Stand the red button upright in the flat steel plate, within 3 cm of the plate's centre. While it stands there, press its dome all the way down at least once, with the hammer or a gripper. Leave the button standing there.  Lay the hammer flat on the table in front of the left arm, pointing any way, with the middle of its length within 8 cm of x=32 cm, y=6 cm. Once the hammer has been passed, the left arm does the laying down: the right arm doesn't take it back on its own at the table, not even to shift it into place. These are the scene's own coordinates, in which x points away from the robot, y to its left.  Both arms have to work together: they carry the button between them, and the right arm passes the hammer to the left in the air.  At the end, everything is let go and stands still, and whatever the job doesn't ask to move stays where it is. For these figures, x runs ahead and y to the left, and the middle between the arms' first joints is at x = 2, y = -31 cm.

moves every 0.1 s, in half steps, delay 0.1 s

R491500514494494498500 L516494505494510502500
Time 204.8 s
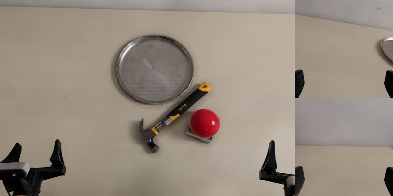C568 R587677294517506598598493484100 L430694298494530595599488510100

R481502529490488498500 L531490513486520503500
R468502544486482495500 L549482520482530505491
R461496554488476493500 L559472525482534505491
R455500558489474488500 L567474529482536507490
R451504560489472488500 L574480533482538507494
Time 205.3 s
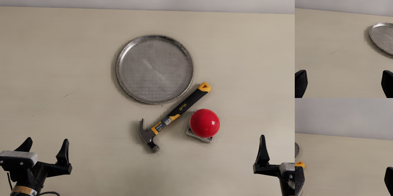C568 R581682302505520598599490497100 L439693301510544589599493492089

R451512554491470486500 L582486534482536507491
R450518550491468486500 L586490534482536507494
R464510534496476492500 L561492525490524504500
R465512528496476496500 L561496523492522504493
R465518526496474496500 L571502523490524506493
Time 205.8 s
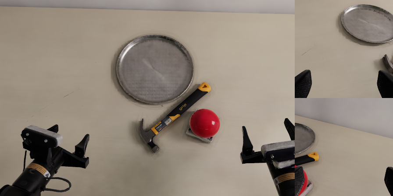C568 R573687310491528595597482515100 L453693306527556579595495471078

R465518524496476496500 L567500521490524504500
R465518520496476496500 L573502521492524504493
R469520518494476498500 L579506518490524506493
R471522515494476498500 L585508518490524504500
R471522511494476500500 L587510516492524504493
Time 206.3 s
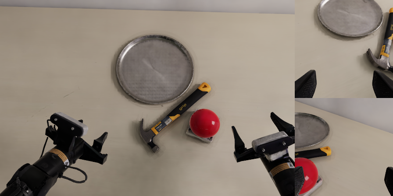C568 R567694313476536590593481532100 L468696310536565567589497455069

R472522509494476500500 L587514514492524506493
R474522509494476502500 L591516512492524506500
R480512509496484502500 L564508509496516504500
R482510507498484504500 L564508507496514502495
R484516507496482504500 L572514507496516504495
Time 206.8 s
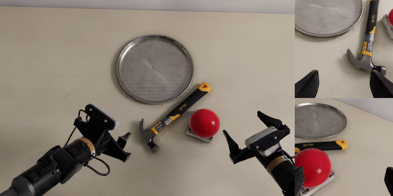C568 R563700314465541584588485545100 L483701311541571557582498443060

R482518505496476504500 L586518508494520504500
R484512505498482502500 L562510507498514502500
R486512503496480502500 L564512505498514502500
R488514505496480502500 L574516502496514504500
R488518503496476504500 L588522502496518504500
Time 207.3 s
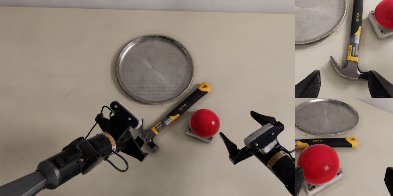C568 R560704314454545577582489556100 L497706312544575549575499434058

R490512500498482504500 L564512503498512502500
R492510502498482504500 L562514501498512504500
R492514502498480504500 L572518501498512504500
R492520502496476504500 L584524500496514506500
R494512500498482504500 L558518497498512506500
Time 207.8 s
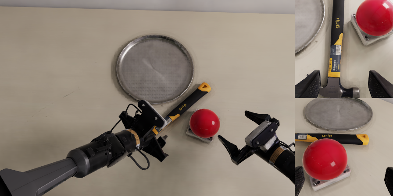C568 R559709314443546568574494567100 L512710313546577543568501427058

R496512500500484504500 L554518497498510506500
R498512500500484504500 L554518497498510506500
R498512500500482504500 L558518497498510506500
R498510500500484504500 L550516498498508506500
R496508500500486504500 L542514498498508504500
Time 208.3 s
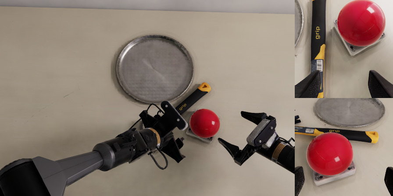C568 R559712314435547560567497574100 L522715313546580540563502422058

R498504500502490502500 L526508497498504504500
R500504500502490502500 L522506497498504504500
R500506500500490502500 L522506495
R500508500500488504500 L524506497498504502500
R498508500500490504500 L522506497
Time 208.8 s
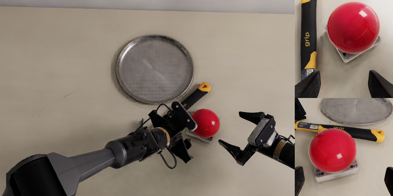C568 R559714314432547556563499578100 L527717313545581538561503421058

R498508500500490504500 L522506497500504502500
R500506500502490502500 L522504495
R500504500502490502500 L518504495500504502500
R500500500502492502500 L512502497
L508500498
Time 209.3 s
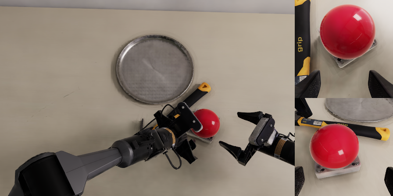C568 R559716314428547551558499581100 L530718313545581537560503420058

L506498498
L506498498
L506498498
L504500498
hold
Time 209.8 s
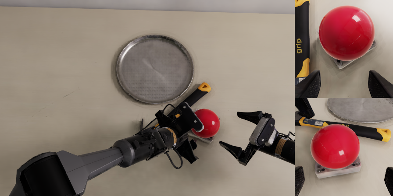C568 R559715314427546551557500582100 L530718313545581537559504419058

hold
hold
hold
R482504507500494498500 L502510502
R465508514498486496500 L502520506
R443512521496478492500 L504528510500500500493
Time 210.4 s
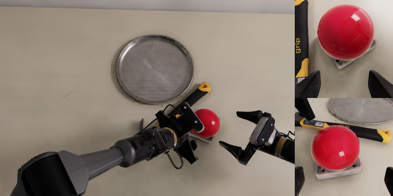C568 R557715314425546548554499584100 L530719313544582536559504419058

R437518525494478490500 L507528514500500498493
R455516520494486490500 L507518512
R471528515494492492500 L509516514
R480538511494496494500 L511518516
R488534509496498496500 L509514516
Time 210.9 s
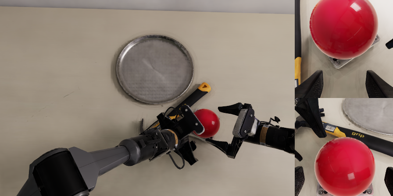C568 R548719317421550536542500591100 L532725313544583535558504418052

R494532506 L507512514
R500530504 L507508514
R502530504 L509508514
R502526504 L507506514
R504522502 L507504514504498496495
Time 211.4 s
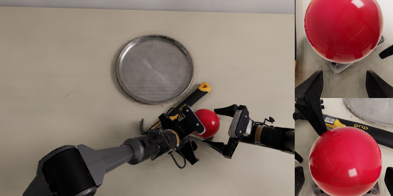C568 R547725317421551535541500591100 L533729313544583535557504418052

R504520502 L507504512502498496495
R504520502 L507504512
R506520502 L507506512
R506516502 L507504512
R506510504 L505500512
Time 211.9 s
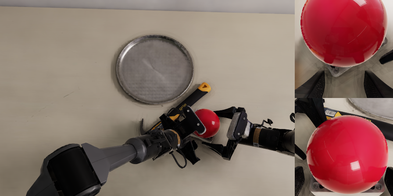C568 R547729317421551535540500592100 L534731314544583535558503418048

R504506504 L502496510
R504504504 L502496510
R504502504 L502494510
R502502504 L502494510
R502502502 L500496508
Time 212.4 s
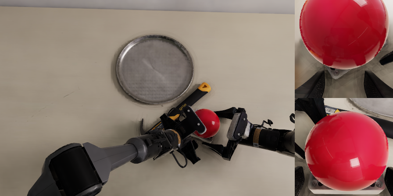C568 R547729317421551535541500591100 L534731315545582535558503419048

L500498504
hold
hold
hold
hold
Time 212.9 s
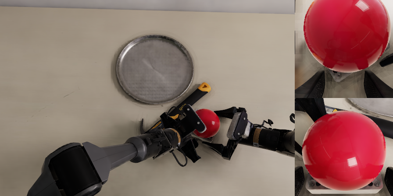C568 R548729318422551536542500591100 L534730315545582536558503419048

hold
hold
R500500500500500500465 L500500504
R500500500500500500465 L500500508
R500500500500500500480 L509500512
R500500500500500500481 L517500513
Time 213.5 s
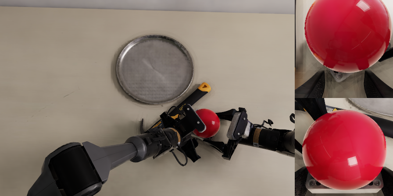C568 R548729318422551536542500591085 L535730316546581536558503419048

R500500500500500500481 L523500511500500502495
R498500498500500500481 L524500509500500502495
R490480498 L517472511500500500492
R480458497 L511446514502500498493
R472430503498498500490 L503420518
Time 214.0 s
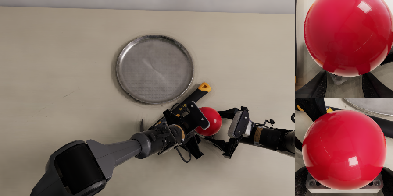C568 R549728319425554538544498590085 L536730318542584535558504419040

R466408508 L501396522504502492500
R453414524498500508490 L490402539506506490500
R444426541500500508490 L481414555505508488500
R444446539500500508490 L482432553505508488500
R440462545502502508490 L479450559507510488500
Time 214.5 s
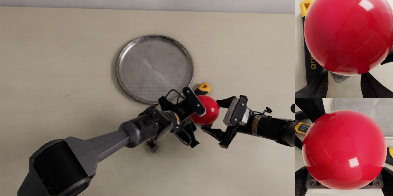C568 R544716326427555540548499588085 L530718325544583533556503417040

R434474553502502508490 L473462565507510488500
R429480561502504508490 L469468574509510488500
R442484543500500508490 L482470553507508488500
R444488543500502508490 L482474553508508490500
R440492549500502506490 L479478559508508490500
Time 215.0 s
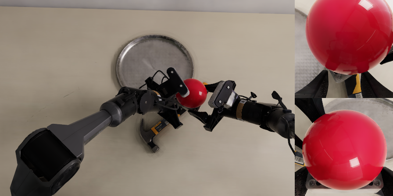C568 R535714337429554545552499585085 L522716337549581532552502414039

R431492559500504506490 L471480569508510490500
R444490543 L484478551506508490500
R444492543500502506490 L484476551506510490500
R438492549500502504490 L479478555504510490500
R429492559502504504490 L469480566505512488500
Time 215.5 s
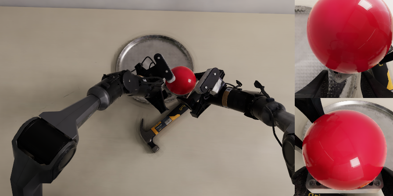C568 R527715349431555548557498582085 L513717349553579531548502412039

R442492541 L484478545504510490500
R442492541500502506490 L484478545504510490500
R438492549500502504490 L480478551504510490500
R429492559500504504490 L471480563503512488500
R442490539 L484478543502510490500
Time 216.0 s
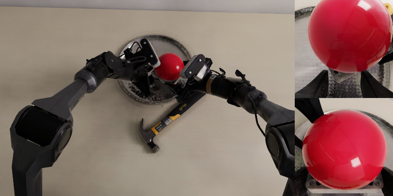C568 R518716361435554553562499578085 L504717362557576530544503410039

R444500537502500504490 L484488541502510490500
R440508545502500504490 L482498545502512490500
R444506539 L486498539502510490500
R457518524 L493516520500508492500
R470532509 L504530508500504492500
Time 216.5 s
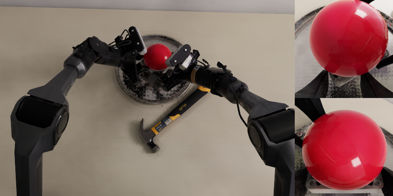C568 R510721369436555554565500576085 L498720371561574528540502408039

R480536503504496502490 L508536502500504494500
R482532501504496502490 L506536500500502494500
R484520501506494504490 L500530496500502494505
R486514501506494504490 L494528494500502496505
R488506501504496504490 L488522493500502496507
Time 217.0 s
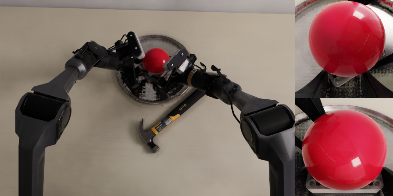C568 R510729370436554554564500576085 L497728372563573528538503407043

R492504500 L482520491
R494504500502496500516 L485514489498500498508
R496502498502496500516 L489508488496500498506
R508494490502498500511 L483490483
R519482481 L473474479
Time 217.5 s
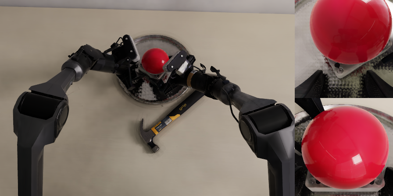C568 R510730369435554554564499577099 L494731371562573528539502408052

R525468475500498502495 L459452474
R527452481502500504495 L453434470
R525448487 L452432466
R516436491502500504481 L477440447502498500506
R510424496500500504481 L500450426506490504506
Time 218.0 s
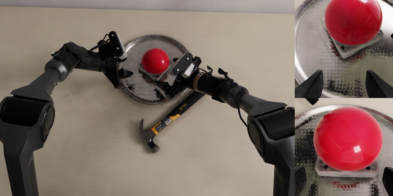C568 R514724365435554554563498578085 L483720368562573531541504409054

R506418498500500504491 L516456419508484506500
R500432500500508500480 L526458419512482505505
R496446504500518498480 L526460419512480503505
R492454506502524496490 L522460419514478503500
R486464503500528496481 L518462417514478503505
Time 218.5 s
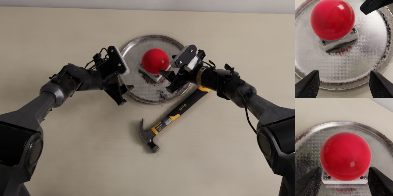C568 R513712365439554558567497574057 L486712351552573544553514416061

R486474503500530496482 L516464417516478503505
R488480505498534496492 L512466417516478503500
R490484506498532494480 L508470416516480501500
R492484508496532492481 L504470414516480499500
R493480512496532492491 L500472414516480499500
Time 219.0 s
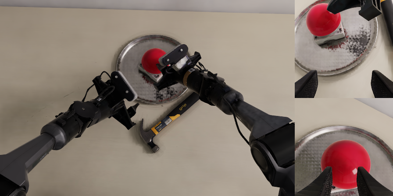C568 R510710366454558567580495559022 L488705334542568560563526427065

R491476516494530494484 L496474416516480497500
R489476517492528494484 L492476422516482497500
R491482514490524496495 L491480434516486497500
R492492510488518495500 L491482444512490497500
R496498506492512496500 L492490464506492496500
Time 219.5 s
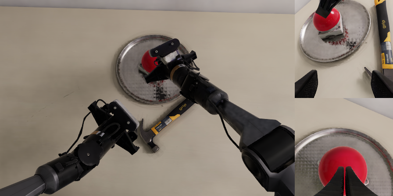C568 R507707369470564571589494544001 L487699319534560573571535438065

R494498508490512496496 L495494470504494496500
R490496510486512497500 L495496470504494498500
R488494511486512497500 L495494470504496498500
R490496506486512499500 L493496474
R492496504488510499500 L493498476502496498500
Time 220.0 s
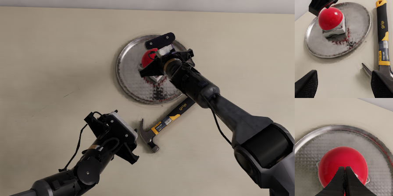C568 R506707371477571567592494538000 L486697314532556576574536443065

R496494508486510499500 L497500482
R497492512482510497500 L497502488
R497492514478512497500 L500502492
R498494508484508499500 L500502494
R502496502490504498500 L500502494
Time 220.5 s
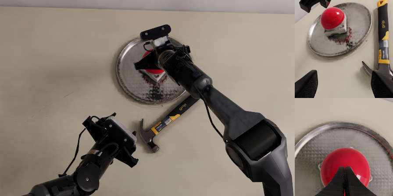C568 R505707373483579559595497532000 L485697312530555578574537444065

R504496502 L500502494
R504496504 L502502494
R504494506 L502502494
R502494506 L502502496
R504494506
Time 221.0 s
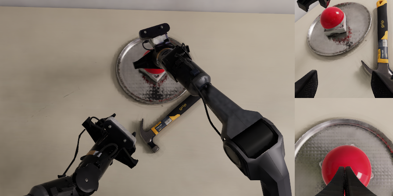C568 R505707373483580558595497532000 L485697312531556577574537444065

R504496504
hold
hold
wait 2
R496514506
R497526514
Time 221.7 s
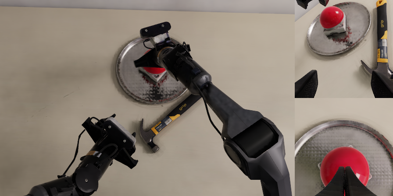C568 R505707373483580558595497531000 L485697312531556577574536444065

R499542514
R501552512
R504558502
R508564490
R509556488
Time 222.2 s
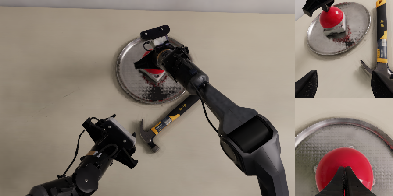C568 R504713376481577560595498532000 L485697312531556577574536444065

R515570479
R519582473492502494500
R521588471490502492500
R523590469488502491500
R522586467485502489500
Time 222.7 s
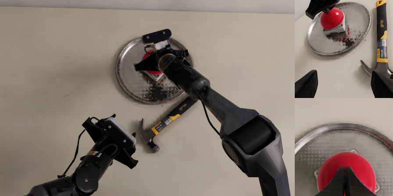C568 R504714376478573565595500532000 L485697312531556577574536444065

R524592465483502489500
R526596463481502487500
R528600461481502487500
R528604459479502485500
R530608459479502485500
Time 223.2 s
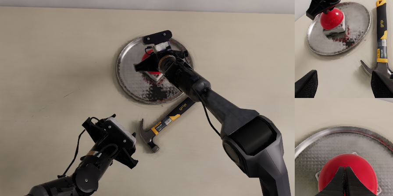C568 R504714376476570567595501532000 L485697312531556577574536444065

R532608458479502483500
R532608456477504483500
R534606456475504483500
R534606456475504481500
R534606456475504481500
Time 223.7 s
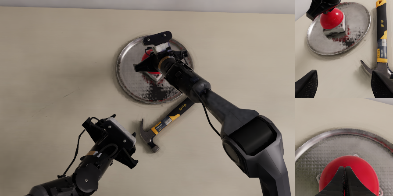C568 R503714377475569568594502533000 L485697312531556577574536444065

R534606456475504481500
R534606456475504481500
R534606456475504481500
R534606456475504481500
R530586461475504481500
R528566465475504481500
R525528473473502479500
R517488483475504481500
R513464487475506485514
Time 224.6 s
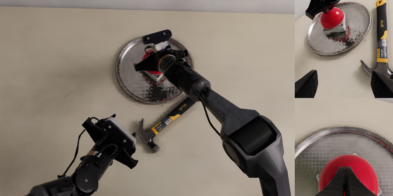C568 R504712376479574564595500531000 L485697312531556577574536444065

R510448492480508493507
R511448481482516503510
R518464467480526509507
R528484455477532513516
R530488451475536515512
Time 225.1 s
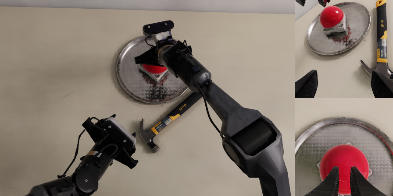C568 R508706372487583554598503519020 L485697312531556577574536444065

R532496448473538515517
R533502446473538513512
R533508446473538513517
R531510444473538511512
R529512445473538511517
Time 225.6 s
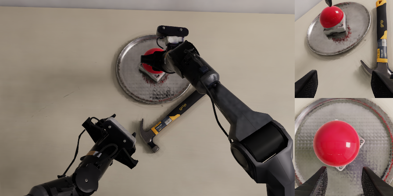C568 R514706363491591541599513492047 L485697312531556577574536444065

R529512445473538511512
R529514445473538511517
R531514444473538511512
R529514445472540509510
R529514445472540509505
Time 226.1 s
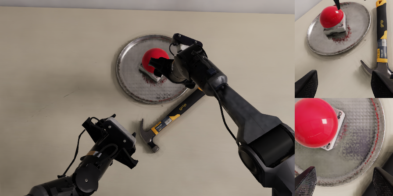C568 R520709354493596525592516464072 L485697312531556577574536444065

R527512443472540509500
R527510445474538509500
R520506459480526505500
R518504463482524505500
R516504463484522505500
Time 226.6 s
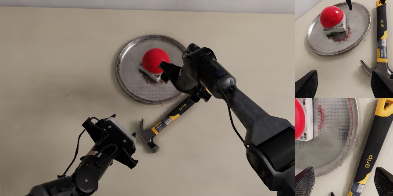C568 R525711346492599513581514443074 L485697312531556577574536444065

R516504463484522505500
R513504469486518503500
R513502473488516503500
R513502473488514503500
R513502471488514503500
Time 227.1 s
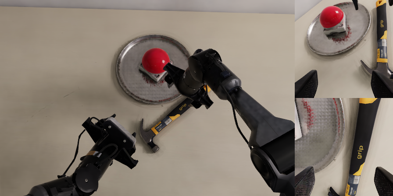C568 R527712342490599507573512432074 L485697312531556577574536444065

R513502471488516503500
R513502473490514500500
R509500480492510500500
R507500486494506500500
R505500488
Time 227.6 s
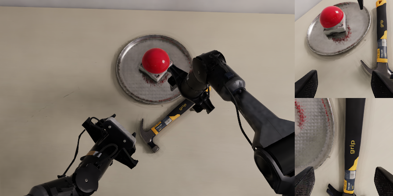C568 R529712339489599503568510427074 L485697312531556577574536444065

R505500488
R505500488
R506500490
R504500492
R504500494
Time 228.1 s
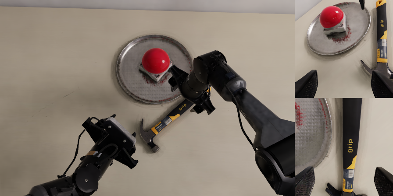C568 R529712338489599502567509426074 L485697312531556577574536444065

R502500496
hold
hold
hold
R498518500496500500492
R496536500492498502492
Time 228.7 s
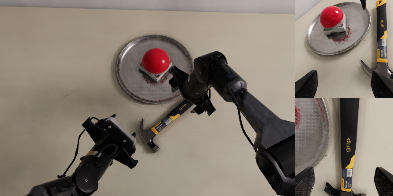C568 R529712338489599501567508426071 L485697312531556577574536444065

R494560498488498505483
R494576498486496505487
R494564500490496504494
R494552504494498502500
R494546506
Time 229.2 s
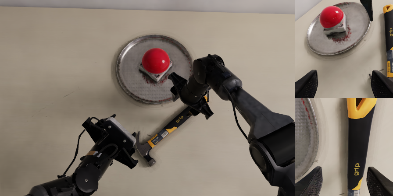C568 R529723336487599492567503425054 L485697312531556577574536444065

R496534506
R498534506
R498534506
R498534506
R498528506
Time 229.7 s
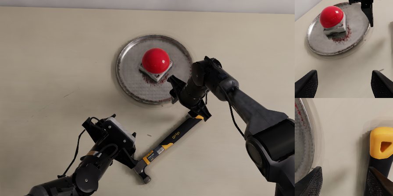C568 R529728336487599491566502425054 L485697312531556577574536444065

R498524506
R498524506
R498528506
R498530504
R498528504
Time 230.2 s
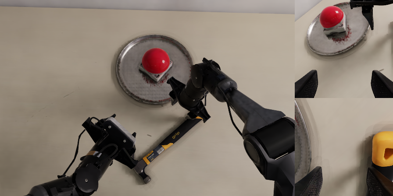C568 R529731336487599492566503425054 L485697312531556577574536444066

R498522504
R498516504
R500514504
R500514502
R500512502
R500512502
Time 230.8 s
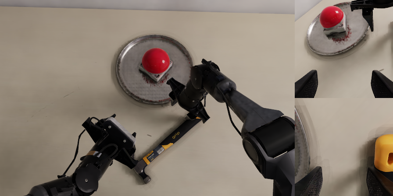C568 R529733336486599492566503425054 L485697312531556577574536444066

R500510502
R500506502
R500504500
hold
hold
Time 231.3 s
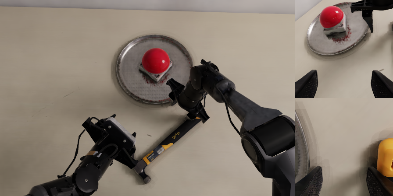C568 R529734337486599492567503426054 L485697312531556577574536444066

hold
R500480498
R500460498
R495432482
R492404466502500498500
R488420449504502494511
R487450437504500490511
R489478434502500490506
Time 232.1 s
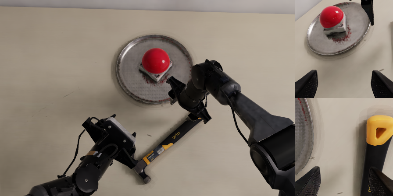C568 R527722330488599493566503425064 L485697312531556577574536444066

R493486446502500492500
R492486460504502494500
R495486478506502496500
R495486486506502498505
R493486486506500498505
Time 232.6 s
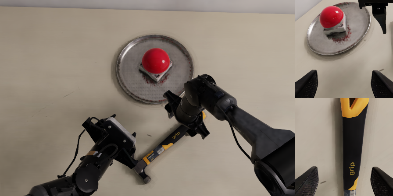C568 R527721321493599492566498425067 L485697312531556577574536444066

R493486484506500498500
R493488484506500498500
R493488486506500498500
R493488486
R494488490
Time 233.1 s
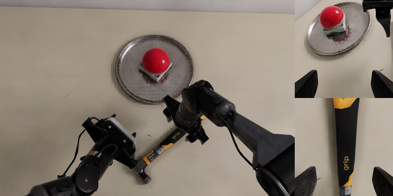C568 R526721317495600493566498425069 L485697312531556577574536444066

R494488496
R496488500
R496488502
R496488502
R496488502
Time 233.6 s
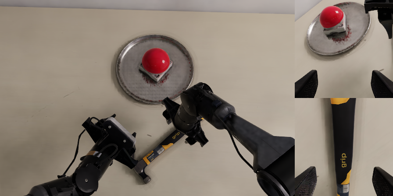C568 R526720316495600493566498425069 L485697312531556577574536444066

R496492502
R498494502
hold
hold
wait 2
R502518506500500500490
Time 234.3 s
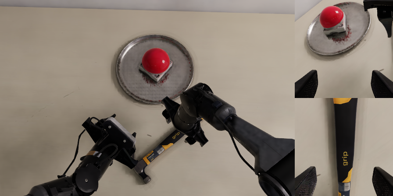C568 R526719317495600495566499425069 L485697312531556577574536444066

R507534512500498500490
R506548510500498498491
R508556506498498498495
R508552502
R508546502
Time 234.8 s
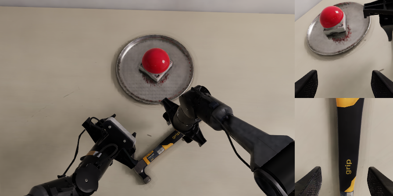C568 R525726318495600496567501425056 L485697312531556577574536444066

R508534502
R506530500
R506528500
R506530498
R506530498
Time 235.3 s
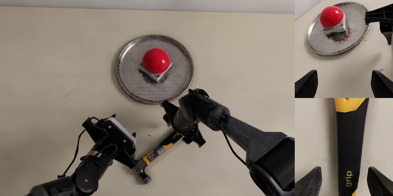C568 R526730318495600497567501426056 L485697312531556577574536444066

R506530498
R506524498
R506518498
R506514496
R506512496
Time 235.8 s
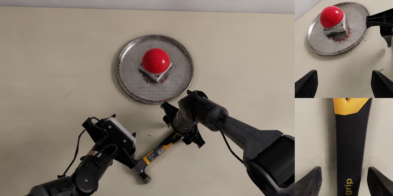C568 R526732318495600497567501426056 L485697312531556577574536444066

R506510496
R502506498
hold
hold
hold
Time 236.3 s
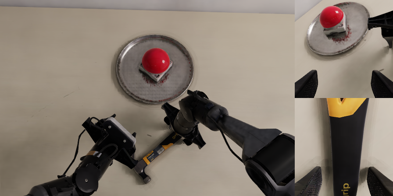C568 R527734318495600495567499426056 L485697312531556577574536444066

hold
R500500500500500500460
R500500500500500500460
R500500500500500500469
R500500502500500500482
R500500502500500500482
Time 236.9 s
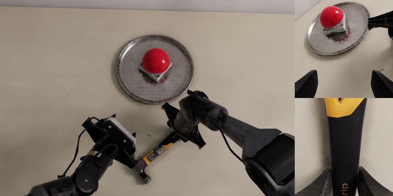C568 R527734318496600495567499426029 L485697312531556577574536444066

R500500502500500500482
R500478500
R500456502
R493430512504498502490
R483406523510498504490
R477404531514500505490
R464414544520500505490
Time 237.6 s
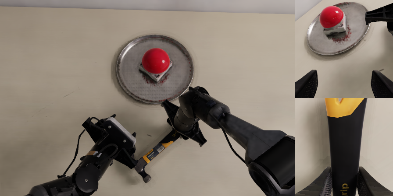C568 R525726320495600496568500426029 L485697312531556577574536444066

R454424552524498507490
R447428561528496509490
R456444546522496507490
R458448546522498507490 L502500506500502500500
R458450546522498505490 L502500510500504500500
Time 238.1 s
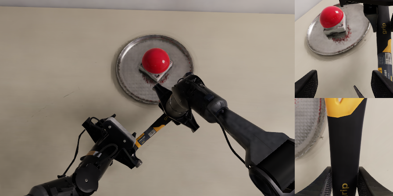C568 R518717329493599509569512428029 L485697312531556577574536443066

R456448548522498507490 L504500510500506498500
R458448544520498507490 L503502512
R464452536518498507490 L502502510500504500500
R473458525514500505490 L500504508
R477460521512500505490 L500506508498504502500
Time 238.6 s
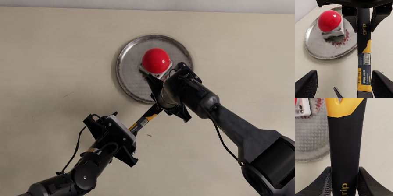C568 R513713336491598518570519431029 L486697313535555576572536441066

R477460521512500505490 L500506510
R477460521512500505490 L502506510498504500500
R477460521512500507490 L502504510
R477460519512500507490 L502502510500502500500
R477458519514498507490 L502504510500502500500
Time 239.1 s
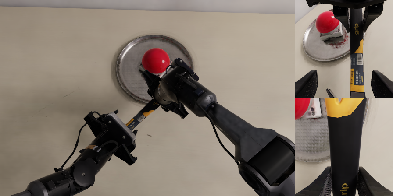C568 R511712339491597521570521432029 L487697314537555575571536439066

R477458521514498507490 L502504510500502500500
R479460517512500507490 L502504508
R481462515512500507490 L500504506
R483462513510500508490 L498504506
R483464513510500508490 L498504504
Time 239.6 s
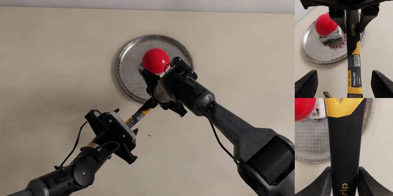C568 R510711340491597522570522432029 L487697315539555574570536438066

R483464513510500508490 L498504504
R483464513510500508490 L500502504
R484468511508500506490
R490474506506500504490
R494482504
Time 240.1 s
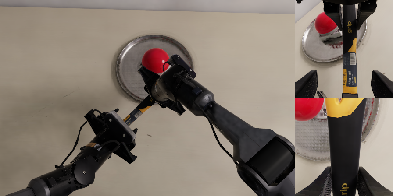C568 R508708341489596525570526433029 L487698315538555574570536438066

R498490502 L502496502
R500496500
hold
hold
hold
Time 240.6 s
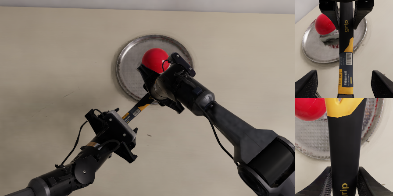C568 R508707342488596526570527433029 L487697316538555574570536438066

hold
L504514510
L511528521
L518538531500500500492
L520534533502502500492
L518526531
L513518529
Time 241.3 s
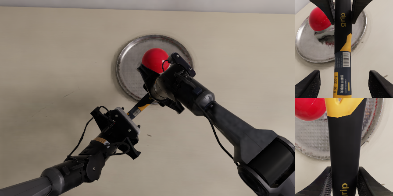C568 R508707341488596526570527433029 L490706320538558572569535436059

L509510522
L509504520
L509502520
L509500520
L509500518
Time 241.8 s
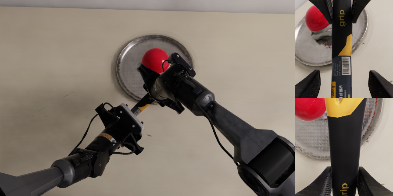C568 R508707341488596526570527433029 L491709323538558572569535436059

L509502518
L507502518
L505498514
L502492510
L502490506
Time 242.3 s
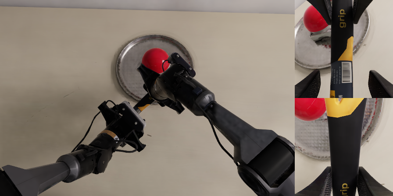C568 R508707341488596526570527433029 L492711325537558572569535436059

L502492506
L502492504
L502492504
L502492504
L502496502
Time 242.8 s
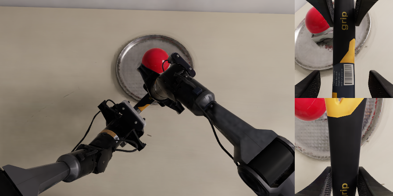C568 R508707341488596526570527433029 L492710326537556574569536437059

hold
L500498500500500500460
L500500500500500500460
L500500500500500500466
L500500500500500500484
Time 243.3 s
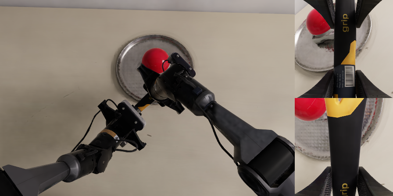C568 R508707341488596526570527433029 L492710326538556574569536438025

L500500500500500500485
L500500500500500500485
hold
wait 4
R500500500500500500532
R500500500500500500532
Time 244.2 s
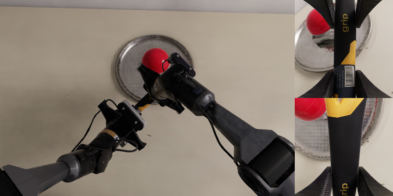C568 R508706342488596526570527433037 L492710326538556574569536437025

R502502500500500500523
R504516496 L500488504
R506522496 L502484508506498498490
R506520496 L502484506506498498490
R504520496 L502484506506498498490
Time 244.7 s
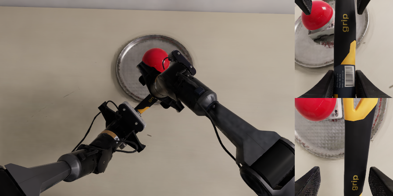C568 R507704342486595528569529434059 L492712325537559572568536436025

R506498490 L502486506
R509476486 L502488504
R523450485498502500512 L502492502
R537428482500506500512 L502496502
R537428484500506500506
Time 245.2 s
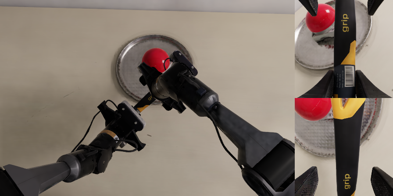C568 R509700340487595527569528433071 L492711326537557574569536438025

R558440499500512500507 L486500499498496498490
R575454512502516502506 L470502497496494496490
R581462516502518502500 L462506496494490496490
R569472513500516500500 L438514493490484494490
R554480507500512500500 L421520490488482495490
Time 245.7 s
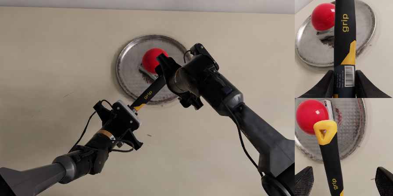C568 R522690342489595530562530427076 L487709326535556575573533441025

R546484504500510500500 L407522486486478493490
R532488500500506500500 L435520487488486497490
R520492499 L437520485488486497490
R512494497 L429520485488484495490
R508494498 L413522484486480495490
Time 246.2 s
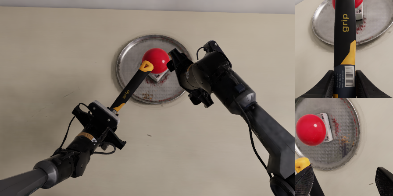C568 R527689342490595530559530425076 L472711325528559576582526450025

R508492498 L435522485486484497490
R508492498 L435522485486486497490
R506494498 L427522483486484495490
R504498498 L413524482484480495490
L437524481486486497490
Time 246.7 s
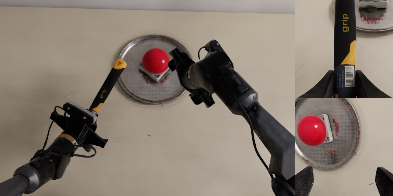C568 R527688342490595531559531425076 L457712324520562576590519460025

L437524481486484497490
L427524481486482495490
L413524482484478493490
L437522481486484495490
L437524479484486495490
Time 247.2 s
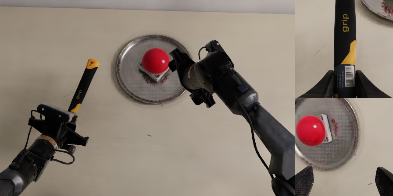C568 R528688342490595531559530425076 L442714323514566574595512471025

L427524479484482495490
L413524480484476493490
L441518485488484495490
L441522489488484493490
L431526489488482493490
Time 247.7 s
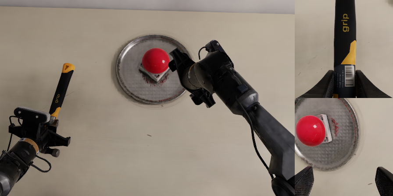C568 R528688342490595531559530425076 L429716320508570571598507482025

L427528489488480493490
L447548490490486494490
L470566491492492496490
L484568493494496500490
L490562490494496500490
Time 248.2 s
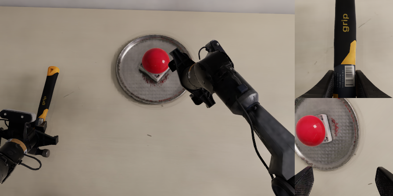C568 R528688342490595531559530425076 L420724320506572569599503488025

L495556488494496498490
L499550486494496498490
L501538484494498498490
L501526484494498498490
L503518484494498496535
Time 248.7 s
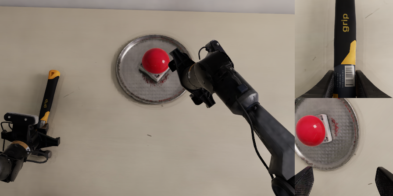C568 R528688342490595531559530425076 L419730321505572570599504489025

L505518482492498496535
L505520480490498496525
L503526474486498499506
L501526474486498499500
L503524476488498499500
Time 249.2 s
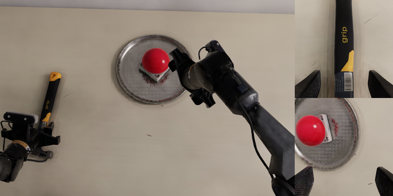C568 R528688342490595531559530425076 L419729322505570571599503490058

L503518480490498498500
L501488484494500498506
L499460488498500500506
L494432494504500504511
L488416501510500510509
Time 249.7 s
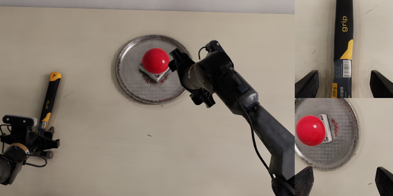C568 R528688342490595531559530425076 L419726318504573568600502491067

L480408505513498513505
L484434507511498512500
L479442511513496513505
L475442515517496517505
L471438517519496519500
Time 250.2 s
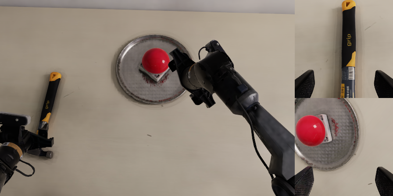C568 R528688342490595531559530425076 L416714318498568573599511493075

L473442517517496517500
L481456515513496513500
L483462513511498512500
L484464511510498510500
L487464513512498509500
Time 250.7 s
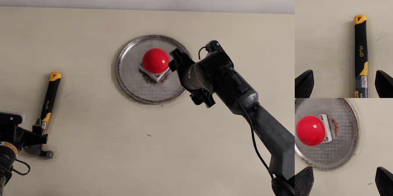C568 R528688342490595531559530425076 L413707319491563577598519497076

L487466513510498510500
L487466513510498510500
L487466513510498510500
L487466513510498510500
L488470511508500508500
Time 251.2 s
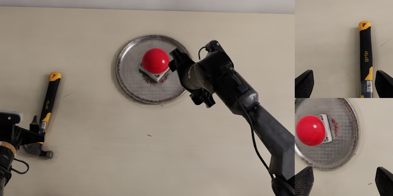C568 R528688342490595531559530425076 L411704320487559580597523499076

L492476510506500506500
L494478510506500504500
L496480508506500504500
L494480508506500504500
L494482508506500504500
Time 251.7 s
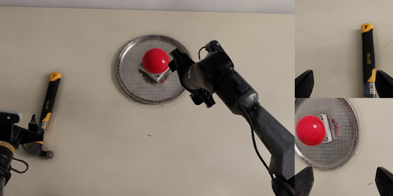C568 R528688342490595531559530425076 L411702320486558580597524499076

L496486508
L498490506
L498494502
hold
hold
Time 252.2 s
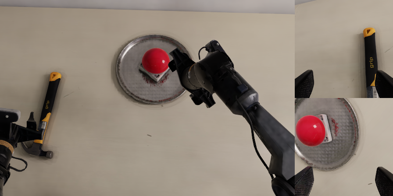C568 R528688342490595531559530425076 L410701321485556582597525500076

hold
hold
hold
hold
hold
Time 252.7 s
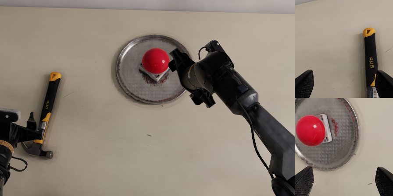C568 R528688342490595531559530425076 L410701321485556582597525500076

hold
hold
hold
hold
hold
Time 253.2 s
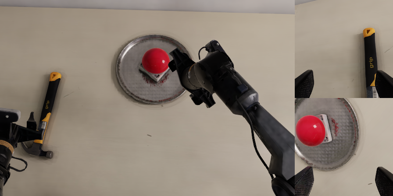C568 R528688342490595531559530425076 L410701321486556582597525500076

hold
hold
hold
hold
hold
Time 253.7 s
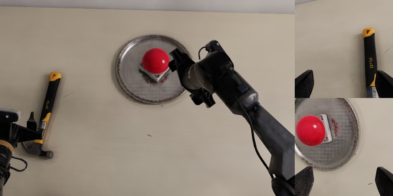C568 R528688342490595531559530425076 L410701321486556582597525500076

done
